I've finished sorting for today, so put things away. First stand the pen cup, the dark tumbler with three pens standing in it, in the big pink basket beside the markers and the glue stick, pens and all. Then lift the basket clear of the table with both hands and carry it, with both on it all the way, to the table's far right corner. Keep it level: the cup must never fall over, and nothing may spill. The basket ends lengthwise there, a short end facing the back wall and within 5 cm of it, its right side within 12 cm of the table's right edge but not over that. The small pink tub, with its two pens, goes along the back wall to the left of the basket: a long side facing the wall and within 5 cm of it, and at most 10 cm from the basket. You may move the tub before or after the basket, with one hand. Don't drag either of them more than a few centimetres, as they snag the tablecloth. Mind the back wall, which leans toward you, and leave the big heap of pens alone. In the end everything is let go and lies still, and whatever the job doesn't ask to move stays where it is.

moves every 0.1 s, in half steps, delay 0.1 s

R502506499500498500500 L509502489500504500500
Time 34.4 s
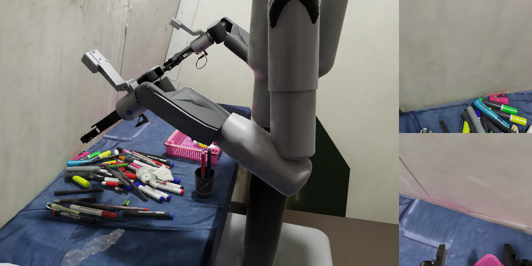C529 R463590554418557499498500600070e580585518 L429595423427560532539498592071e546584370

R504510499499494498500 L517506480500510500500
R508520498499490496495 L532512461498516501500
R510524499501488496495 L545516447498522501500
R511526501501490496500 L542520446498520501500e543438404
R511526501501488496495 L546522449496520499500e544432414
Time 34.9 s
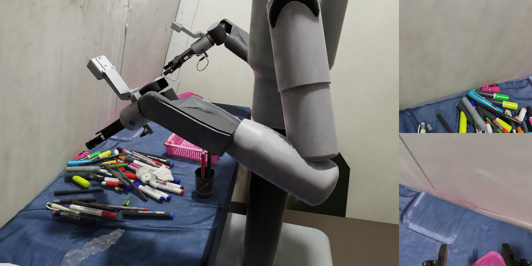C529 R464593553419558492490500600066e582584520 L436597417432559543551497586071e553576356

R512530499500486494495 L554524451496524499500
R513532500500486494500 L558524448498524501500
R512532497501484496495 L560528449498524499500
R514534498500484494500 L564530454497526497500
R514532498500484494500 L561526459496524499500
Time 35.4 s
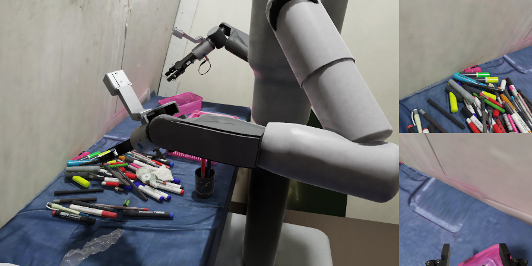C529 R467600552423561482477500597059e585582526 L450601407442558558570498572071e564559340

R512532499503484495495 L563526465498524499500
R512534497502484493495e515480537 L566528470499526498500
R512532497500486494500e516476539 L562526471498524499500
R515534502502486493495 L565526479498524499500
R515534500502484493495 L569524486500524500500
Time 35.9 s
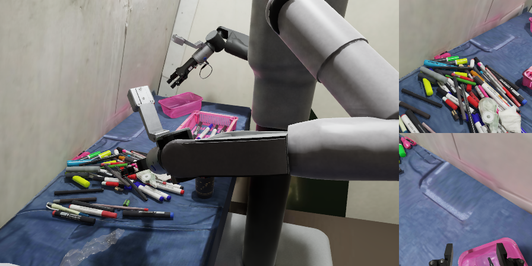C529 R469608551429565472464500593052e587578533 L466606400458558569585499553071e571548335

R512530499501484496500 L565524487500524500500
R510528497501486496495 L567524493499524498500
R512530497503486495495e507474538 L568524499498524501500
R512530497503484495500e507468544 L571522500500524500500
R517534501504484493495 L573522506501524498500
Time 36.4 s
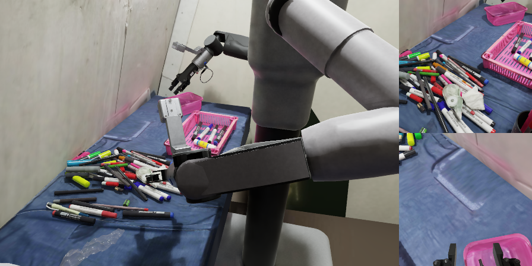C529 R472615550436567463451501587044e587574539 L483611399474558577595500532071e574542333

R513530500503486495500 L567522509499522498500
R508522500501488498500 L560520512500520500500
R506520500501490498500e498478528 L549516511500516500500
R503510503e504476528 L526510505499508498500
R507510504503496497500 L522506504499508498500
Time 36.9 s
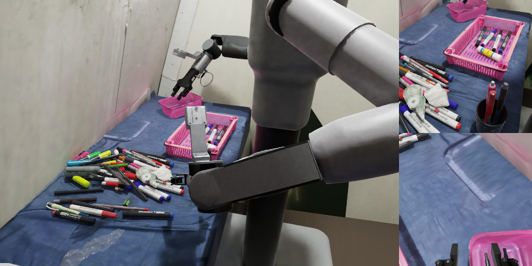C529 R475621549442570458442501582040e587570545 L498616402488558581599500515071e576539333

R506510500501494498500 L524506505500510500500
R504512499 L526508505500508500500
R501508502502496499500e499484517 L522508504502506499500
R502506501e502480520 L518506505502506499500
R505506503 L513504502
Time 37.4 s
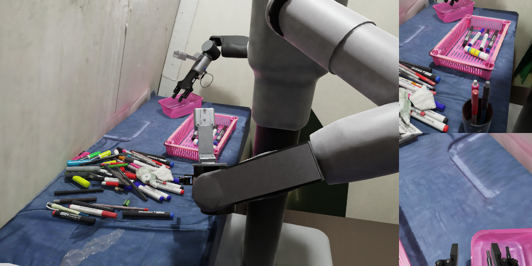C529 R475623549444571456439501579040e586567548 L503617403493557582600500508071e576538332

R504508501501498498500 L511502503500504500500
R504506499 L514504504
R502504501502496499500 L514504504500504500500
R501504502e498484515 L511502503e491490492
Re498486515 L504500501e491492492
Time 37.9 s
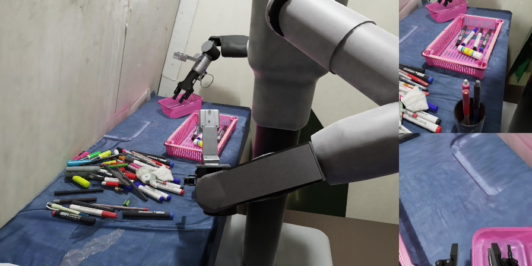C529 R476624549446571456438501578040e586565550 L506618404495557582600500505071e576538332

R503502503 L504500501
hold
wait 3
L501508512
L500516521
L497528538500502500500
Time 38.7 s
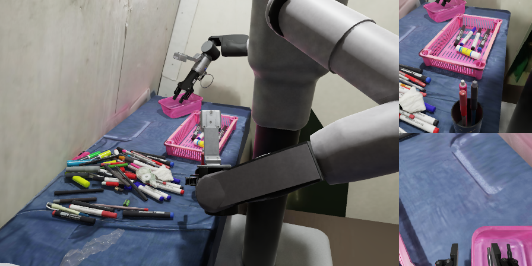C529 R476625549446572456437501578040e586564551 L507619405496557582600500505071e575538332

L495538554
L495528545
L495526541
L494532543
L496530543
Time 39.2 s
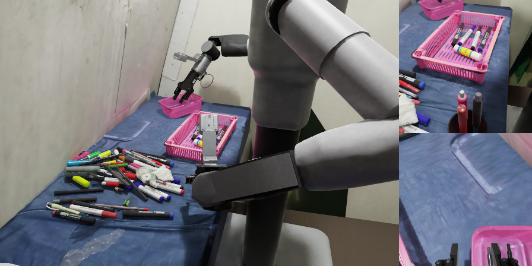C529 R476625549446572456437501578040e586564552 L506627416497558582600500504071e571545333

L494524537
L494520529
L495516524
L495510512500500500473
L497504503500500500473
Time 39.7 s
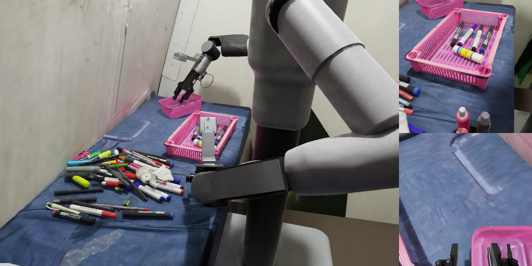C529 R476625549446572456437501578040e586564552 L506632424497557582600500503066e569552336

L498502499500498500484
L499502498499498498487
L499502498499500498487
L499502498498500501487
L500494500
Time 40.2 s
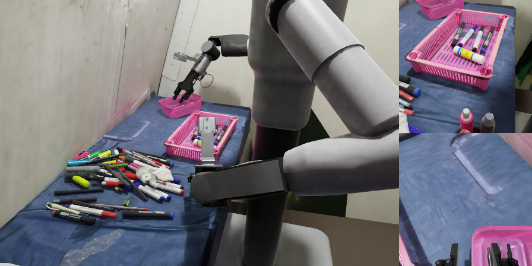C529 R476625549446572456437501578040e586564552 L506632424497557582600500504058e569552336

L499486502
L498466507
L497448511
L498442513
L498442513
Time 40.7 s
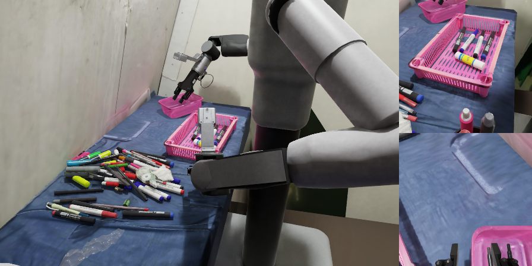C529 R476625549446572456437501578040e586564552 L505625426496558581600500505058e570549335

L498456509
L500470506
L501486502
L501494502
hold
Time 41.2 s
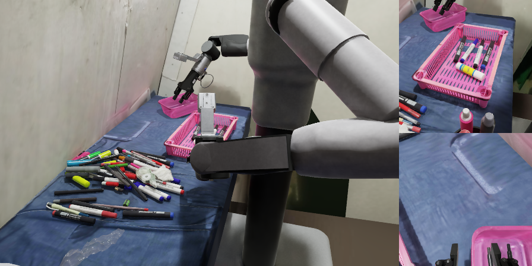C529 R476625549446572456437501578040e586564552 L505618427497558581600500504058e570546334

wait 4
L497494511502504499490
L496492522502508499490
L492488544500514500490
L491484563500520500490
L489484549501514504490
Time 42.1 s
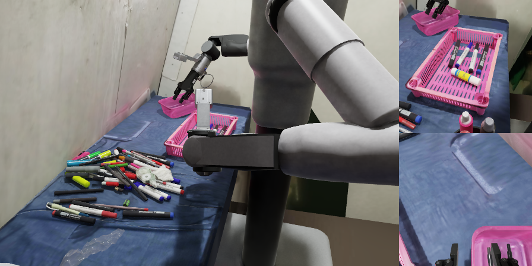C529 R476625549446572456437501578040e586564552 L505616433504558582600498497058e565550334

L487486550501514504490
L491488561500520500490
L484482572501524502490
L484488546501512504490
L485490548503512503490
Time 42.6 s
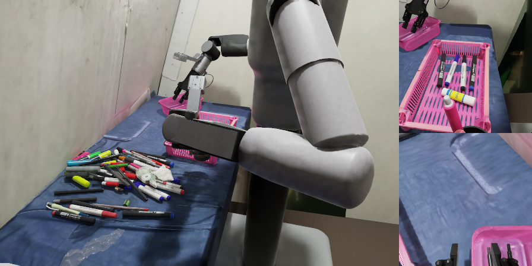C529 R476625549446572456437501578040e586564552 L503613447516558580598499481058e550561338

L491496561500518500490
L485490575502522501490
L487490548502514501490e438520524
L487494548501512502490e435512525
L488504558499518502490
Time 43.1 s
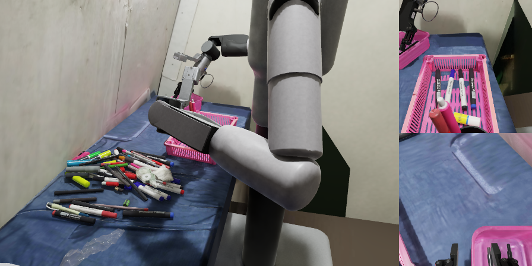C529 R476625549446572456437501578040e586564552 L501612461528558577594499466058e535571349

L486498573501522502490
L486510567501520502490
L487522562502516501490e426506553
L491544540502510499490e444496531
L492556517498506501490
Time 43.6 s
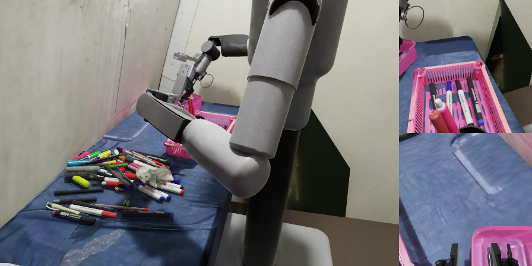C529 R476625549446572456437501578040e586564552 L499616475539557573588500453058e521575360

L498544507
L499532504
L499530502e487494500
L501530502e485492498
L498526499
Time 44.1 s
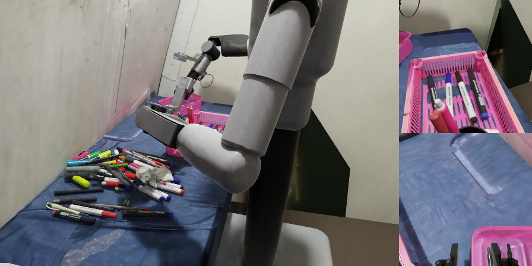C529 R476625549446572456437501578040e586564552 L499625477540557572587499451058e517575362

L498520499
L498514501
L499512502
L501514502e490496501
L501516502e487494500
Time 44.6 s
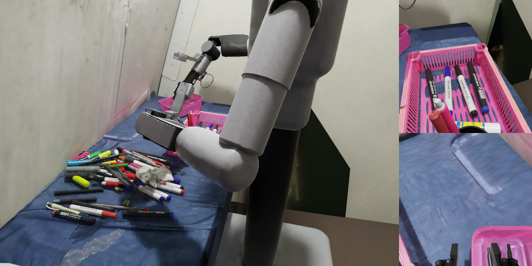C529 R476625549446572456437501578040e586564552 L499630477540557572587499451058e516575363

L498514499
L498506501
L498506501
L498506501
L498506499
L498506499
L498506499
L498504499
L498504499
L498504499498500501514
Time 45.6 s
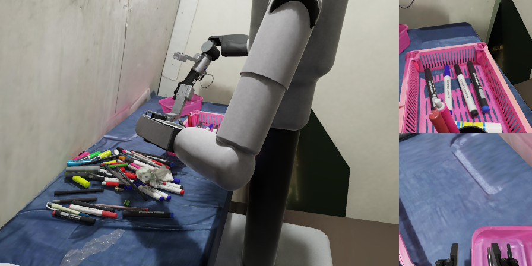C529 R476625549446572456437501578040e586564552 L499631477541557572587500451058e515574363

L498504499498500501513
L499502498500500500510
L501498502
hold
hold
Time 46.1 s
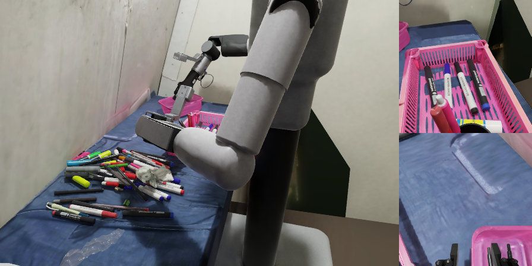C529 R476625549446572456437501578040e586564551 L499632477541557571587499451070e515574362

hold
R498508501 L496492493
R498514501 L491486484
R498530501 L480474466
R499542498 L472464454
R499542498 L468460447
R499536498 L468460449e485460455
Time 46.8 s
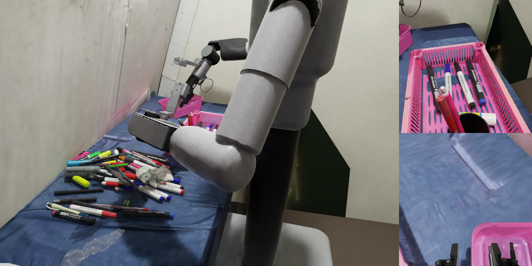C529 R476631549446572456437501578040e585565550 L495626470541557571587499451070e514571358

R498528499 L476470461e484464465
R499522498 L481482472
R498512501499502498461e497498503 L494492487
R498504501499502498461 L496498495
R501500502500500500475
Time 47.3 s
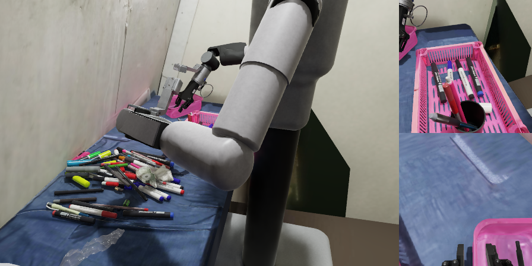C529 R476636549446572456437501578015e583567549 L491621463541557571587499451070e512565352

R501500502500500500495
hold
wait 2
R499492502
R495482506
R488458510
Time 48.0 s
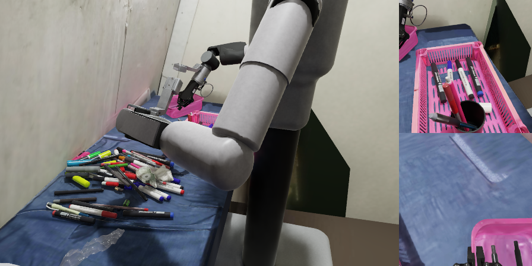C529 R476636549447572456438502578002e583566550 L491621463541557571587499451070e512565352

R483444513 Le490486493
R485454513 Le487484491
R488464510
R492466507
R490466507
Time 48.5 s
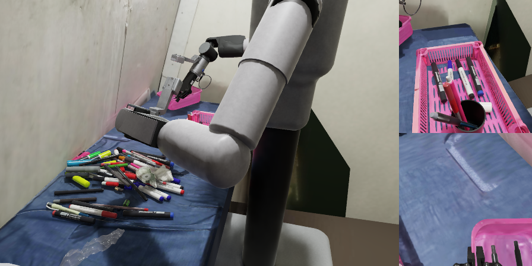C529 R474626552447572456438502578002e583563553 L490620463541557571587500451070e510563351

R491472505e501480516
R493478504e501480516
R497486505 Le490486495
R495486504 Le490486493
R494486502
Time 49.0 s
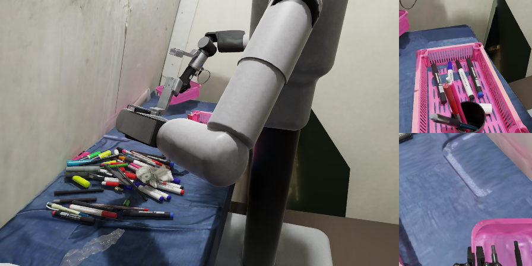C529 R473621553447572456438502578002e583560556 L491621463541557571587499451070e509562351

R494484502
R496484501
R496488501
R496492499e502488508
R498496499e502488508
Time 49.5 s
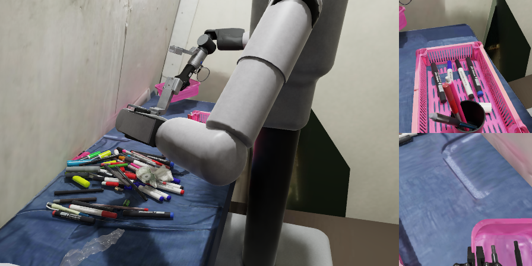C529 R472619554447572456438502578002e582559556 L491621463541557571587499451070e509562350

hold
hold
R498496499
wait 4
R493500490500496500499
R487500479500492500499
R475502457500484500499
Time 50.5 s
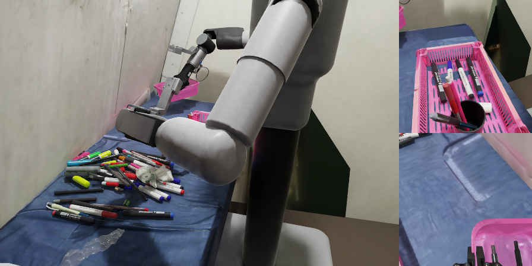C529 R471618552447572455436501577002e581558557 L491621463541557571587499451070e509561350

R466502441498478501499
R471498452498484501499
R469498453500484500499e461498503
R467500443500480500499e452498501
R470498446498482501499
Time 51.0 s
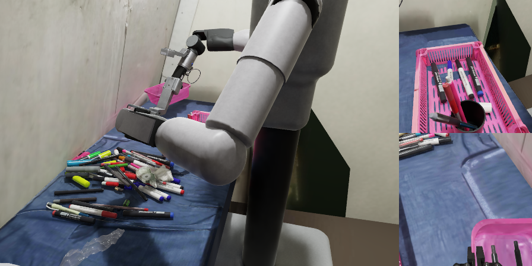C529 R464618540455572447425501566002e571560556 L491621463541557571587499451070e509561350

R470498446500484500499
R467500439500482500499
R469498443498484501499
R469500444498486501499e457494494
R469500438500486500499e453492495
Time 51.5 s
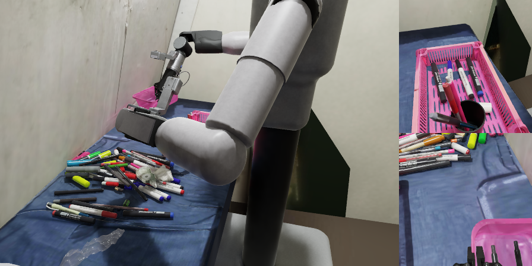C529 R457618526464572441416502554002e560561554 L491621463541557571587499451070e509561350

R473500443502486499499
R470500442500488500499
R471502436500488500499
R476500438500488500499
R474500439499488498499e456490486
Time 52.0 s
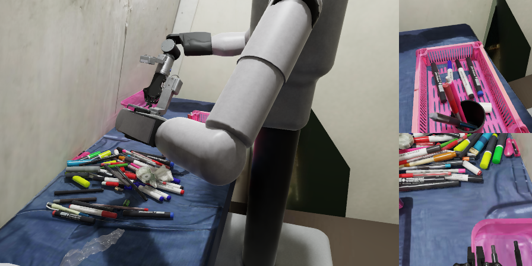C529 R450618511470572437410501544002e549561550 L491621463541557571587499451070e509561350

R471502436499488498499e449488484
R472498441500490500499
R472502441500490500499
R471508438500488500499
R483504455498492501499
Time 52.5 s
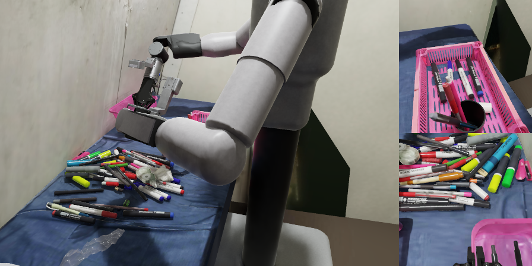C529 R443619497477572435406501535002e538560545 L491621463541557571587499451070e509561350

R486526479
R486550494502498499499e472492481
R491540492e476488488
R494532500
R492532502
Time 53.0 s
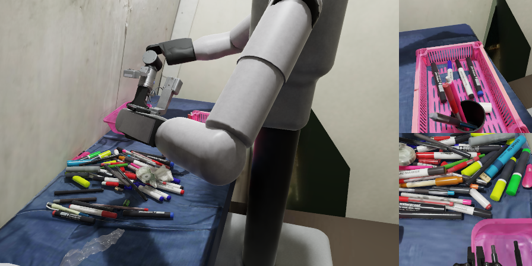C529 R439626493478572434405501532002e532559540 L491621463541557571587499451070e509561350

R496536499
R494528500
R496524499
R498514499
R499512498
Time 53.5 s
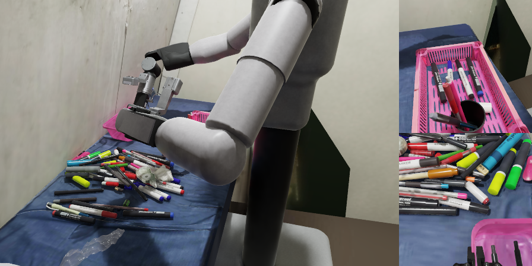C529 R438632493478572434405501532002e528560536 L491621463541557571587499451070e509561350

R498512499
R499514498e488492495
R498514499e488490495
R499516502
R498512501
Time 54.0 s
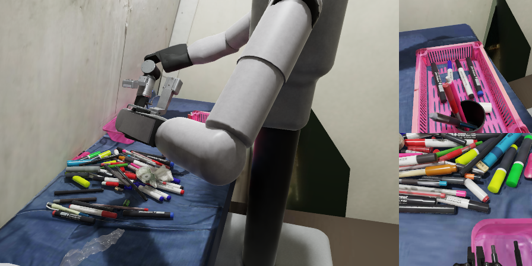C529 R437635493478572434405501532002e526559535 L491621463541557571587499451070e509561350

R501506496
hold
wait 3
R501502498499500498523
R499500498499500498523
R500500500500500500517
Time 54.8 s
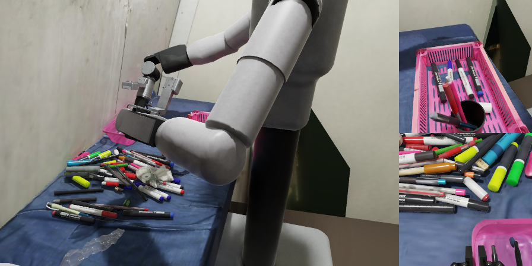C529 R437636493479572434405501532014e526559534 L491621463541557571587499451070e509561350

hold
hold
R501502504
hold
R503490503 L498500501495508504500
R506478505500502500500 L499502502492516509500
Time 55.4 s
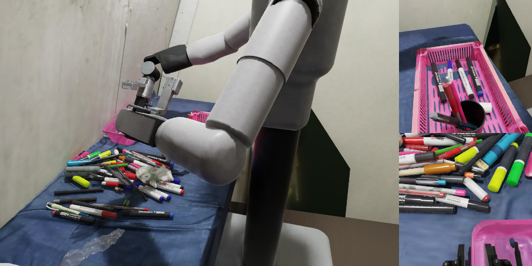C529 R437636493479572434405501532023e526559535 L491621462541558570586499450070e508561351

R512454507500506500500 L494500508489524512494
R517438509500508500500 L493502506487530512494
R512456507 L492498509492518509500e457480523
R529470508501504502500 L494498508493520510494e455474524
R551470510502506499500 L494506500488530516495
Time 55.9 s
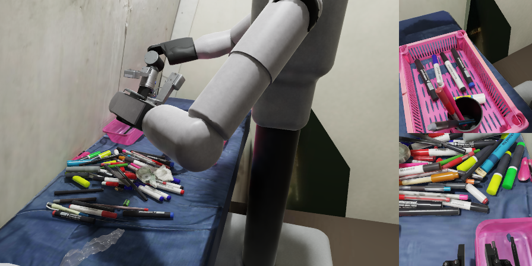C529 R440626495476572435407502536023e534558544 L490621463548567556575501434064e499559358

R541482511 L493500506495520510500
R544494508503502497500 L496498507498516507495
R560498507505506496500 L496504501495522510495e460468526
R567500509505506496500 L495502506495522510500e455460530
R572502510505504496500 L488502501493524512495
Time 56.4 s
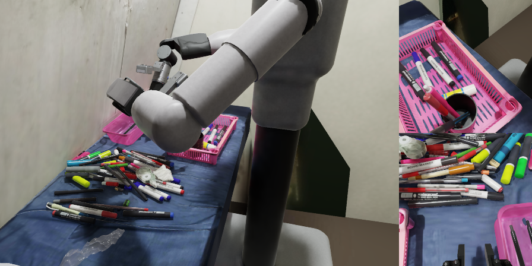C529 R453622497474575439409502541023e547557553 L489622464551575542561503420056e491555365

R574500510505504496500 L493504504495526512500
R572502510505504494500 L496502507496524509500
R571504508505502494505 L495502506498522509495e468466532
R573502506507502496505 L493504506499524511500e464458534
R572502504507502496500 L489506499497526511500
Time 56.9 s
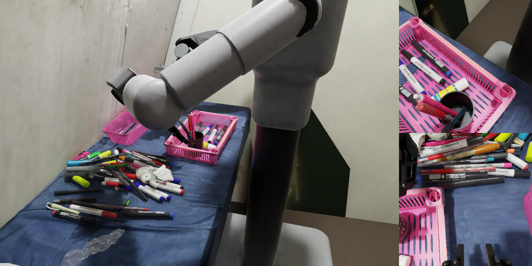C529 R471623499475579443410504544026e562553560 L488623465552580529542506409050e484549373

R573502499507500494500 L492504502498526509500
R575504499507500494500 L495504504498524509500
R570504498507498496500 L495504506498524509500e476466538
R572506498508496493500 L495504506500526506493e474458541
R574506495508496493500 L488506501500526508493
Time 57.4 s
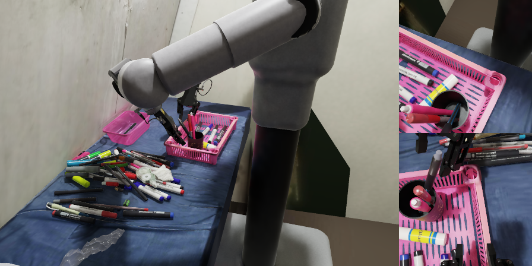C529 R489624499479583449411505545028e573546565 L486624465551584517520508402047e479543381

R571506492508496493500 L490506503500524506495
R574508489508494493505 L495506504500524506500e487474541
R575506486508494493505 L493504506502526506500e486468544
R572508489510494493500 L490504501502526506500
R569508488510492493500 L492506502501524504494
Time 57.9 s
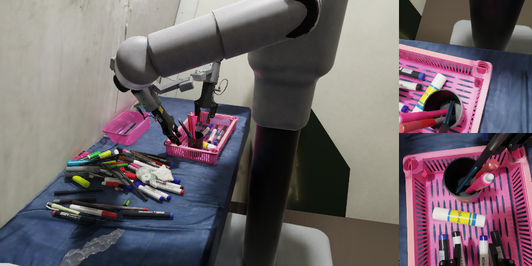C529 R506625497486588455409507542032e580539567 L485625466549587507496510401041e475537391

R563506486508492493500 L495506504501524502494e494480543
R554506486507492496500 L497506505501520502500e494472543
R543504490505494496500 L492504500499516502500
R527502492 L496502499500510500500
R520502496504496499500 L497502503501508502500
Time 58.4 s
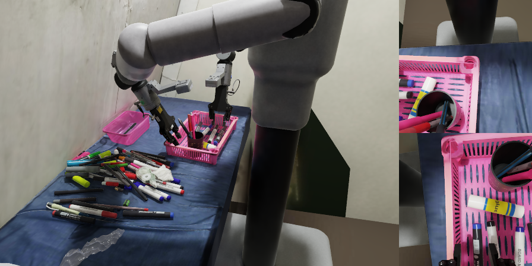C529 R520627494492591460408509537033e583536568 L483627467549587499479511403036e474533400

R522502496504496499500 L499504502501510502500e496474528
R521502494504498499500 L501504502500510500500e498468534
R518502497e510506497 L493502496499510502500
R515502495502496499500 L495502497500508500500
R515502494 L498502501500506500500
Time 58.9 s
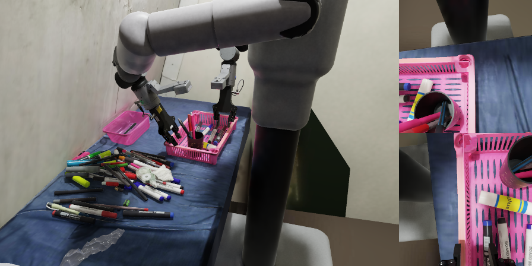C529 R524627494494593463407508536033e584535568 L483627467549587496472512405036e474530405

R510500493502498499500 L500504500500506500500e500484523
R511500495 L501504502500508500500e501482525
R510500493 L495502497499508502500
R507500496
hold
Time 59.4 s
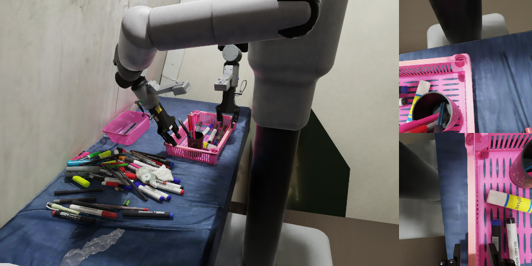C529 R527628493495593463407508535033e585536567 L483627467549587494467512406036e474528409

hold
hold
R499510502504498505500 L501510504
R499520502505498511500 L502520508
R501530498507500517500 L504532505
R503538497510500520500 L505538503
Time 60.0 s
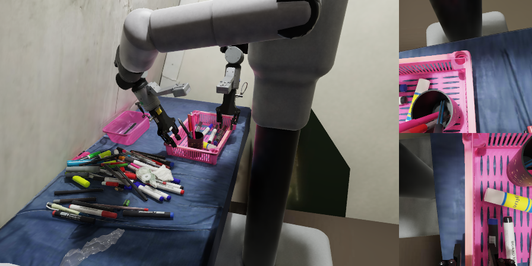C529 R526630494489594467406501534033e586536567 L482630468548587494466512407036e475530410

R508532493506498515500 L504536501
R510524491503498510500 L504528501
R503514497502500506467 L502516499498498501464
R505506494501500502467 L502506499500498500464
R499502496500500500481 L502500499500500500478
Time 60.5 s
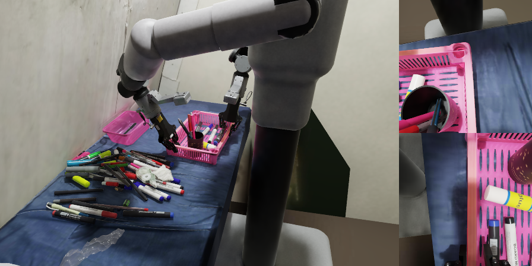C529 R527636494479594472407489534012e588537566 L483636468548587494467512406014e477534413

hold
hold
hold
R494492500498498501497 L500492500500498500496
R490482503 L496484501
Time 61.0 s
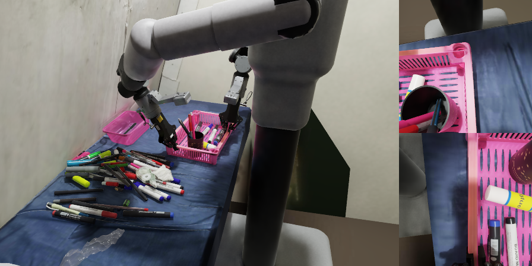C529 R527636493479594472406489534004e587537567 L483636468548587494467512406005e477534412

R475468516501492502497 L487470506500492500496
R463460523501486502497 L477460507500486500496
R450458529499484504497 L469460509501484502496
R446460530499484504497 L467464510502484501496
R459470523501488504497 L475474507501488502496
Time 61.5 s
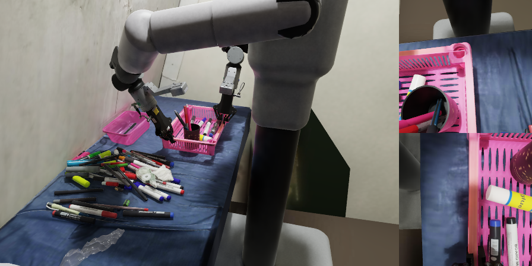C529 R521629498483594469404491525004e586533568 L479628469549587498476512404005e475529410

R469478513501492504497 L480482504501492502496
R483488505 L490492503
R488494501 L494498500e500488506
R493496498 Le500490508
R493496498
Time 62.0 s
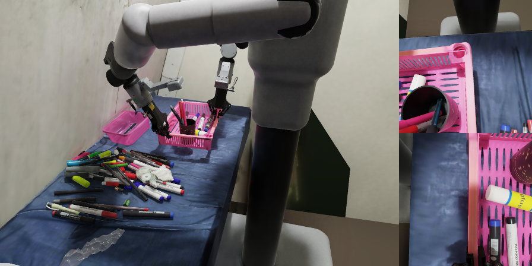C529 R517626501484594469403490520004e585532568 L477625470549587501480512403005e474527409

R495496497
R495496497
R495496497
R495496497
R497498497
R497498497
hold
R496498507504498501497 L503500503499496498496
R496498516510494499497 L506498507501492498496
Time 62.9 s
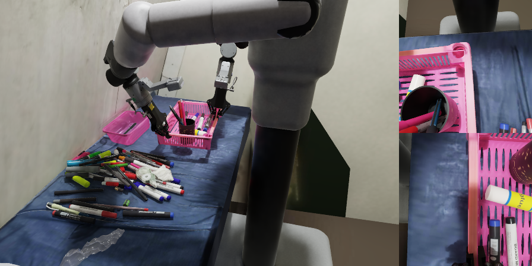C529 R516626502483594470403489519004e585532569 L476625470549587501481512403005e474526409

R492498536516484497497 L515498514503480497496
R486498552518476497497 L520496519503472495496
R480498566518472499497 L524492526505470494496
R479500571516472499496 L528490531505468494496
R488502551512482499496 L522490525505478494496
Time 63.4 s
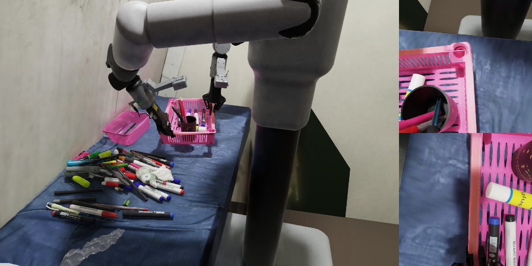C529 R512625513489597480401488497005e582533569 L480626474549586512502513401005e473525404

R486502552512482499496 L524488531505478494496
R481502564513474500496 L528490538505470494496
R486502550511482501496 L524490531505478496496
R484500553511482501496 L525488534505478494496
R479500564511474501496 L529488543505472494496
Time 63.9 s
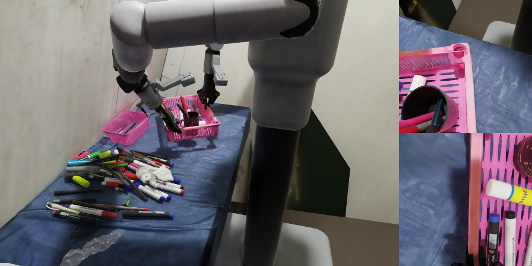C529 R508624526491599488404488476005e581532569 L485625480547585524524514404005e472525399

R484500553509482502496 L523488537505478494496
R482502551509482502496 L526488538505478494496
R477502563511474503496 L529490550505470494497
R482502551509482502496 L524490541505478494497
R481502549507482502496 L523490543505478494497
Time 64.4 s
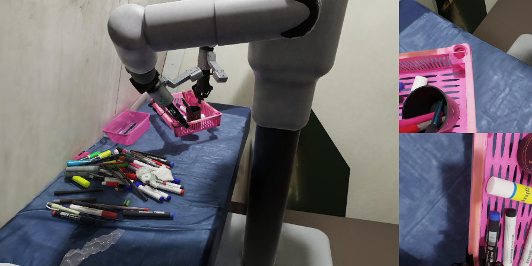C529 R502623539490599494412488454005e580532569 L491624489543583536546515412004e473526397

R474502560509474504496 L527492555505470494497
R479502550507480502496 L522492546503478497497
R479504550505482503496 L523490550503478497497e505528503
R472502560507476504496 L525490564505472496497e509538508
R479502550507482502496 L524492553507478496497
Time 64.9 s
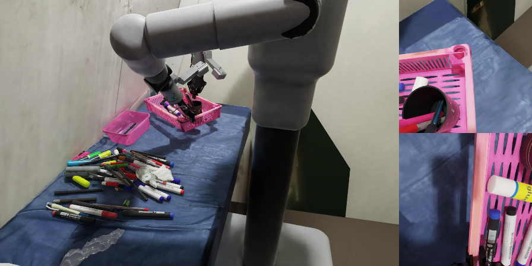C529 R495623552487599497425488435005e578532569 L496624501535581546564515425004e473530398

R479504550505482503496 L523490556505478496497
R473504558506476505496 L524492566505472494497
R477504550506482505496 L520492561505478496497
R479506548504482505496 L517492559505478496497
R475504555504478505496 L518492570505474496497
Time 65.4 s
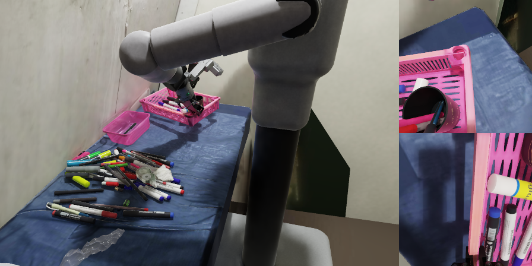C529 R488623564482598499442488420005e575534569 L501624514526579555579515441004e476538404

R478504554505480503495 L518490570507476496497
R473508552503480503495 L515494571508476498497e530554533
R470514555504480505495 L512498576506474498497e538560539
R478514546503484503495 L513498565505478496497
R482526537502490501495e472500498 L505510553505486496497
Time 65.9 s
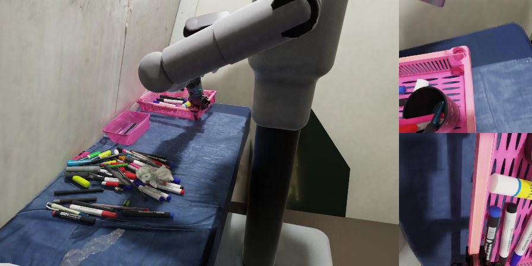C529 R479623577477597497463488408005e569538568 L504625532513577562591516462004e484550413

R480536531501492502496e468500497 L496522545505488496497
R483532526502494501496 L496518535506490498497
R490530515 L494516521504494499497
R493530510 L493516512
R496530509 L495516510e516520504
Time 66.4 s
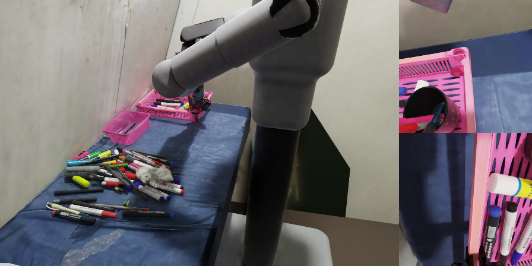C529 R475630581476597496468488406005e563539567 L503631537510576564593515468004e489555418

R498524507e485494500 L494512508e515520502
R500522506e488490501 L498508509
R502516506 L498504507
R502516506 L497506505
R501516504 L495508506
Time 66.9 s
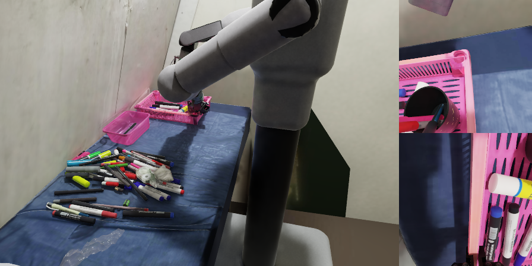C529 R474634582476597497467489406005e560539566 L502635538510576565593516468004e491557419

R501518504 L497508503
R501518502 L497508503
R502512501 L497504503e508512498
R504508501e497492503 Le507510496
R504506499e497490503
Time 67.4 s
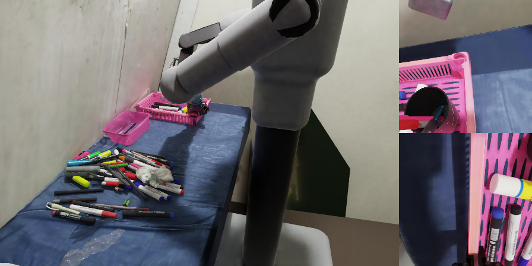C529 R473636583476597498467489406004e558540566 L501636539510575565593516467004e492558420

R504504499
R504504499
R504506499
R504506499
R504504499
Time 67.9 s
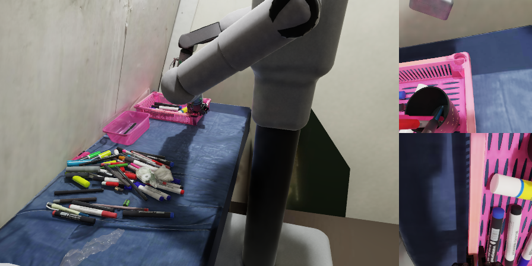C529 R473636583476597498467490406004e558539566 L501636539510575565593516468004e493559420

R504504499
R504504499
R504504499498500501529 L498502499500498500529
R504504499498500501529 L498502499500498500529
R503504503502500499522 L499500498499500498522
R502502506502500499505 L500498500499500498505
R499500502
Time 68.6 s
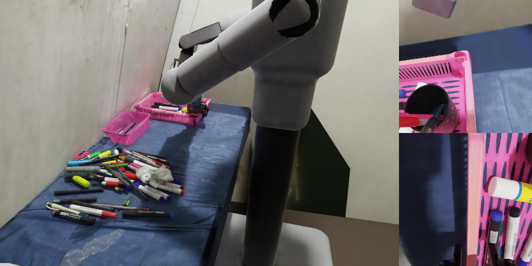C529 R474637582476597496467488406032e558539566 L501636539510576565593515468032e493559419

R499500504
hold
R502490501 L501488498
R507480502 L502478493
R518452505 L503454480
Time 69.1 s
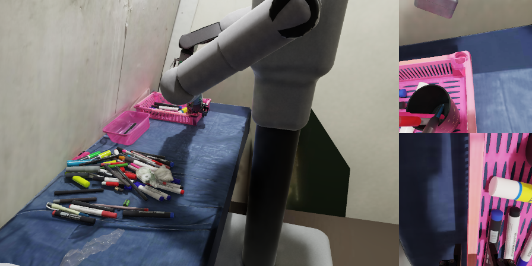C529 R474636582476597496467488406032e559538567 L501635539510576565594515468032e492558418

R529432506 L501434468
R537426506 L496428459
R544430502 L495430454
R534450502 L496452464e486498454
R524470503 L498468478e495504470
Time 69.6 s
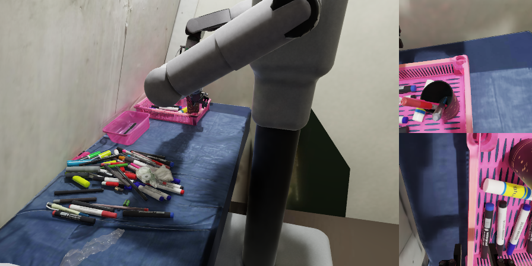C529 R482621582476597496467488406032e569530570 L500620529509576564594515468032e485555408

R513486500 L505486490
R504494501e503486503 L503496497
hold
R499496502
R499496502
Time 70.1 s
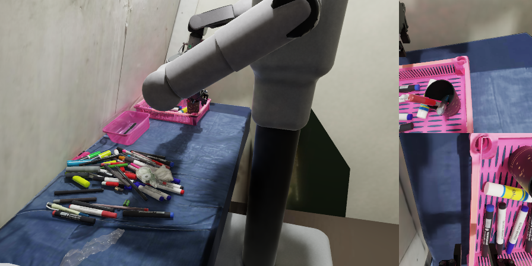C529 R484618582476597496467489406032e572527571 L500617527509576565594516468032e485555405

hold
hold
hold
hold
hold
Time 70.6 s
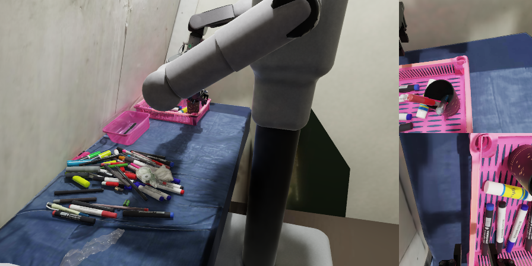C529 R484618583476597496467488406032e572527571 L500617527510576565594515468032e485555405

hold
hold
hold
hold
hold
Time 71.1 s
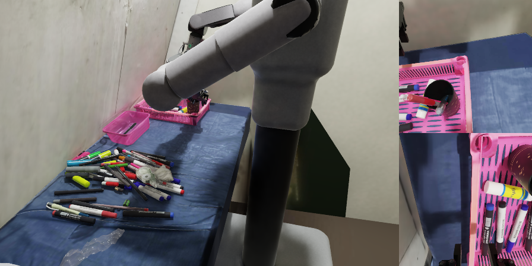C529 R484618583476597496467488406032e572527571 L501617527510576565594515468032e485555405

hold
hold
hold
hold
hold
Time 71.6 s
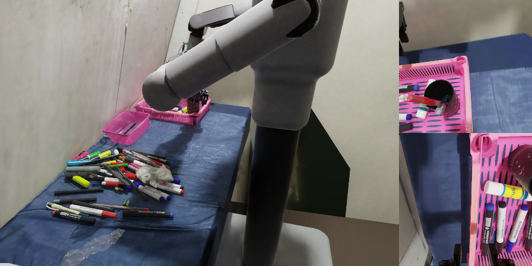C529 R484618583476597496467488406032e572527571 L501617527510576565594515468032e485555405

done
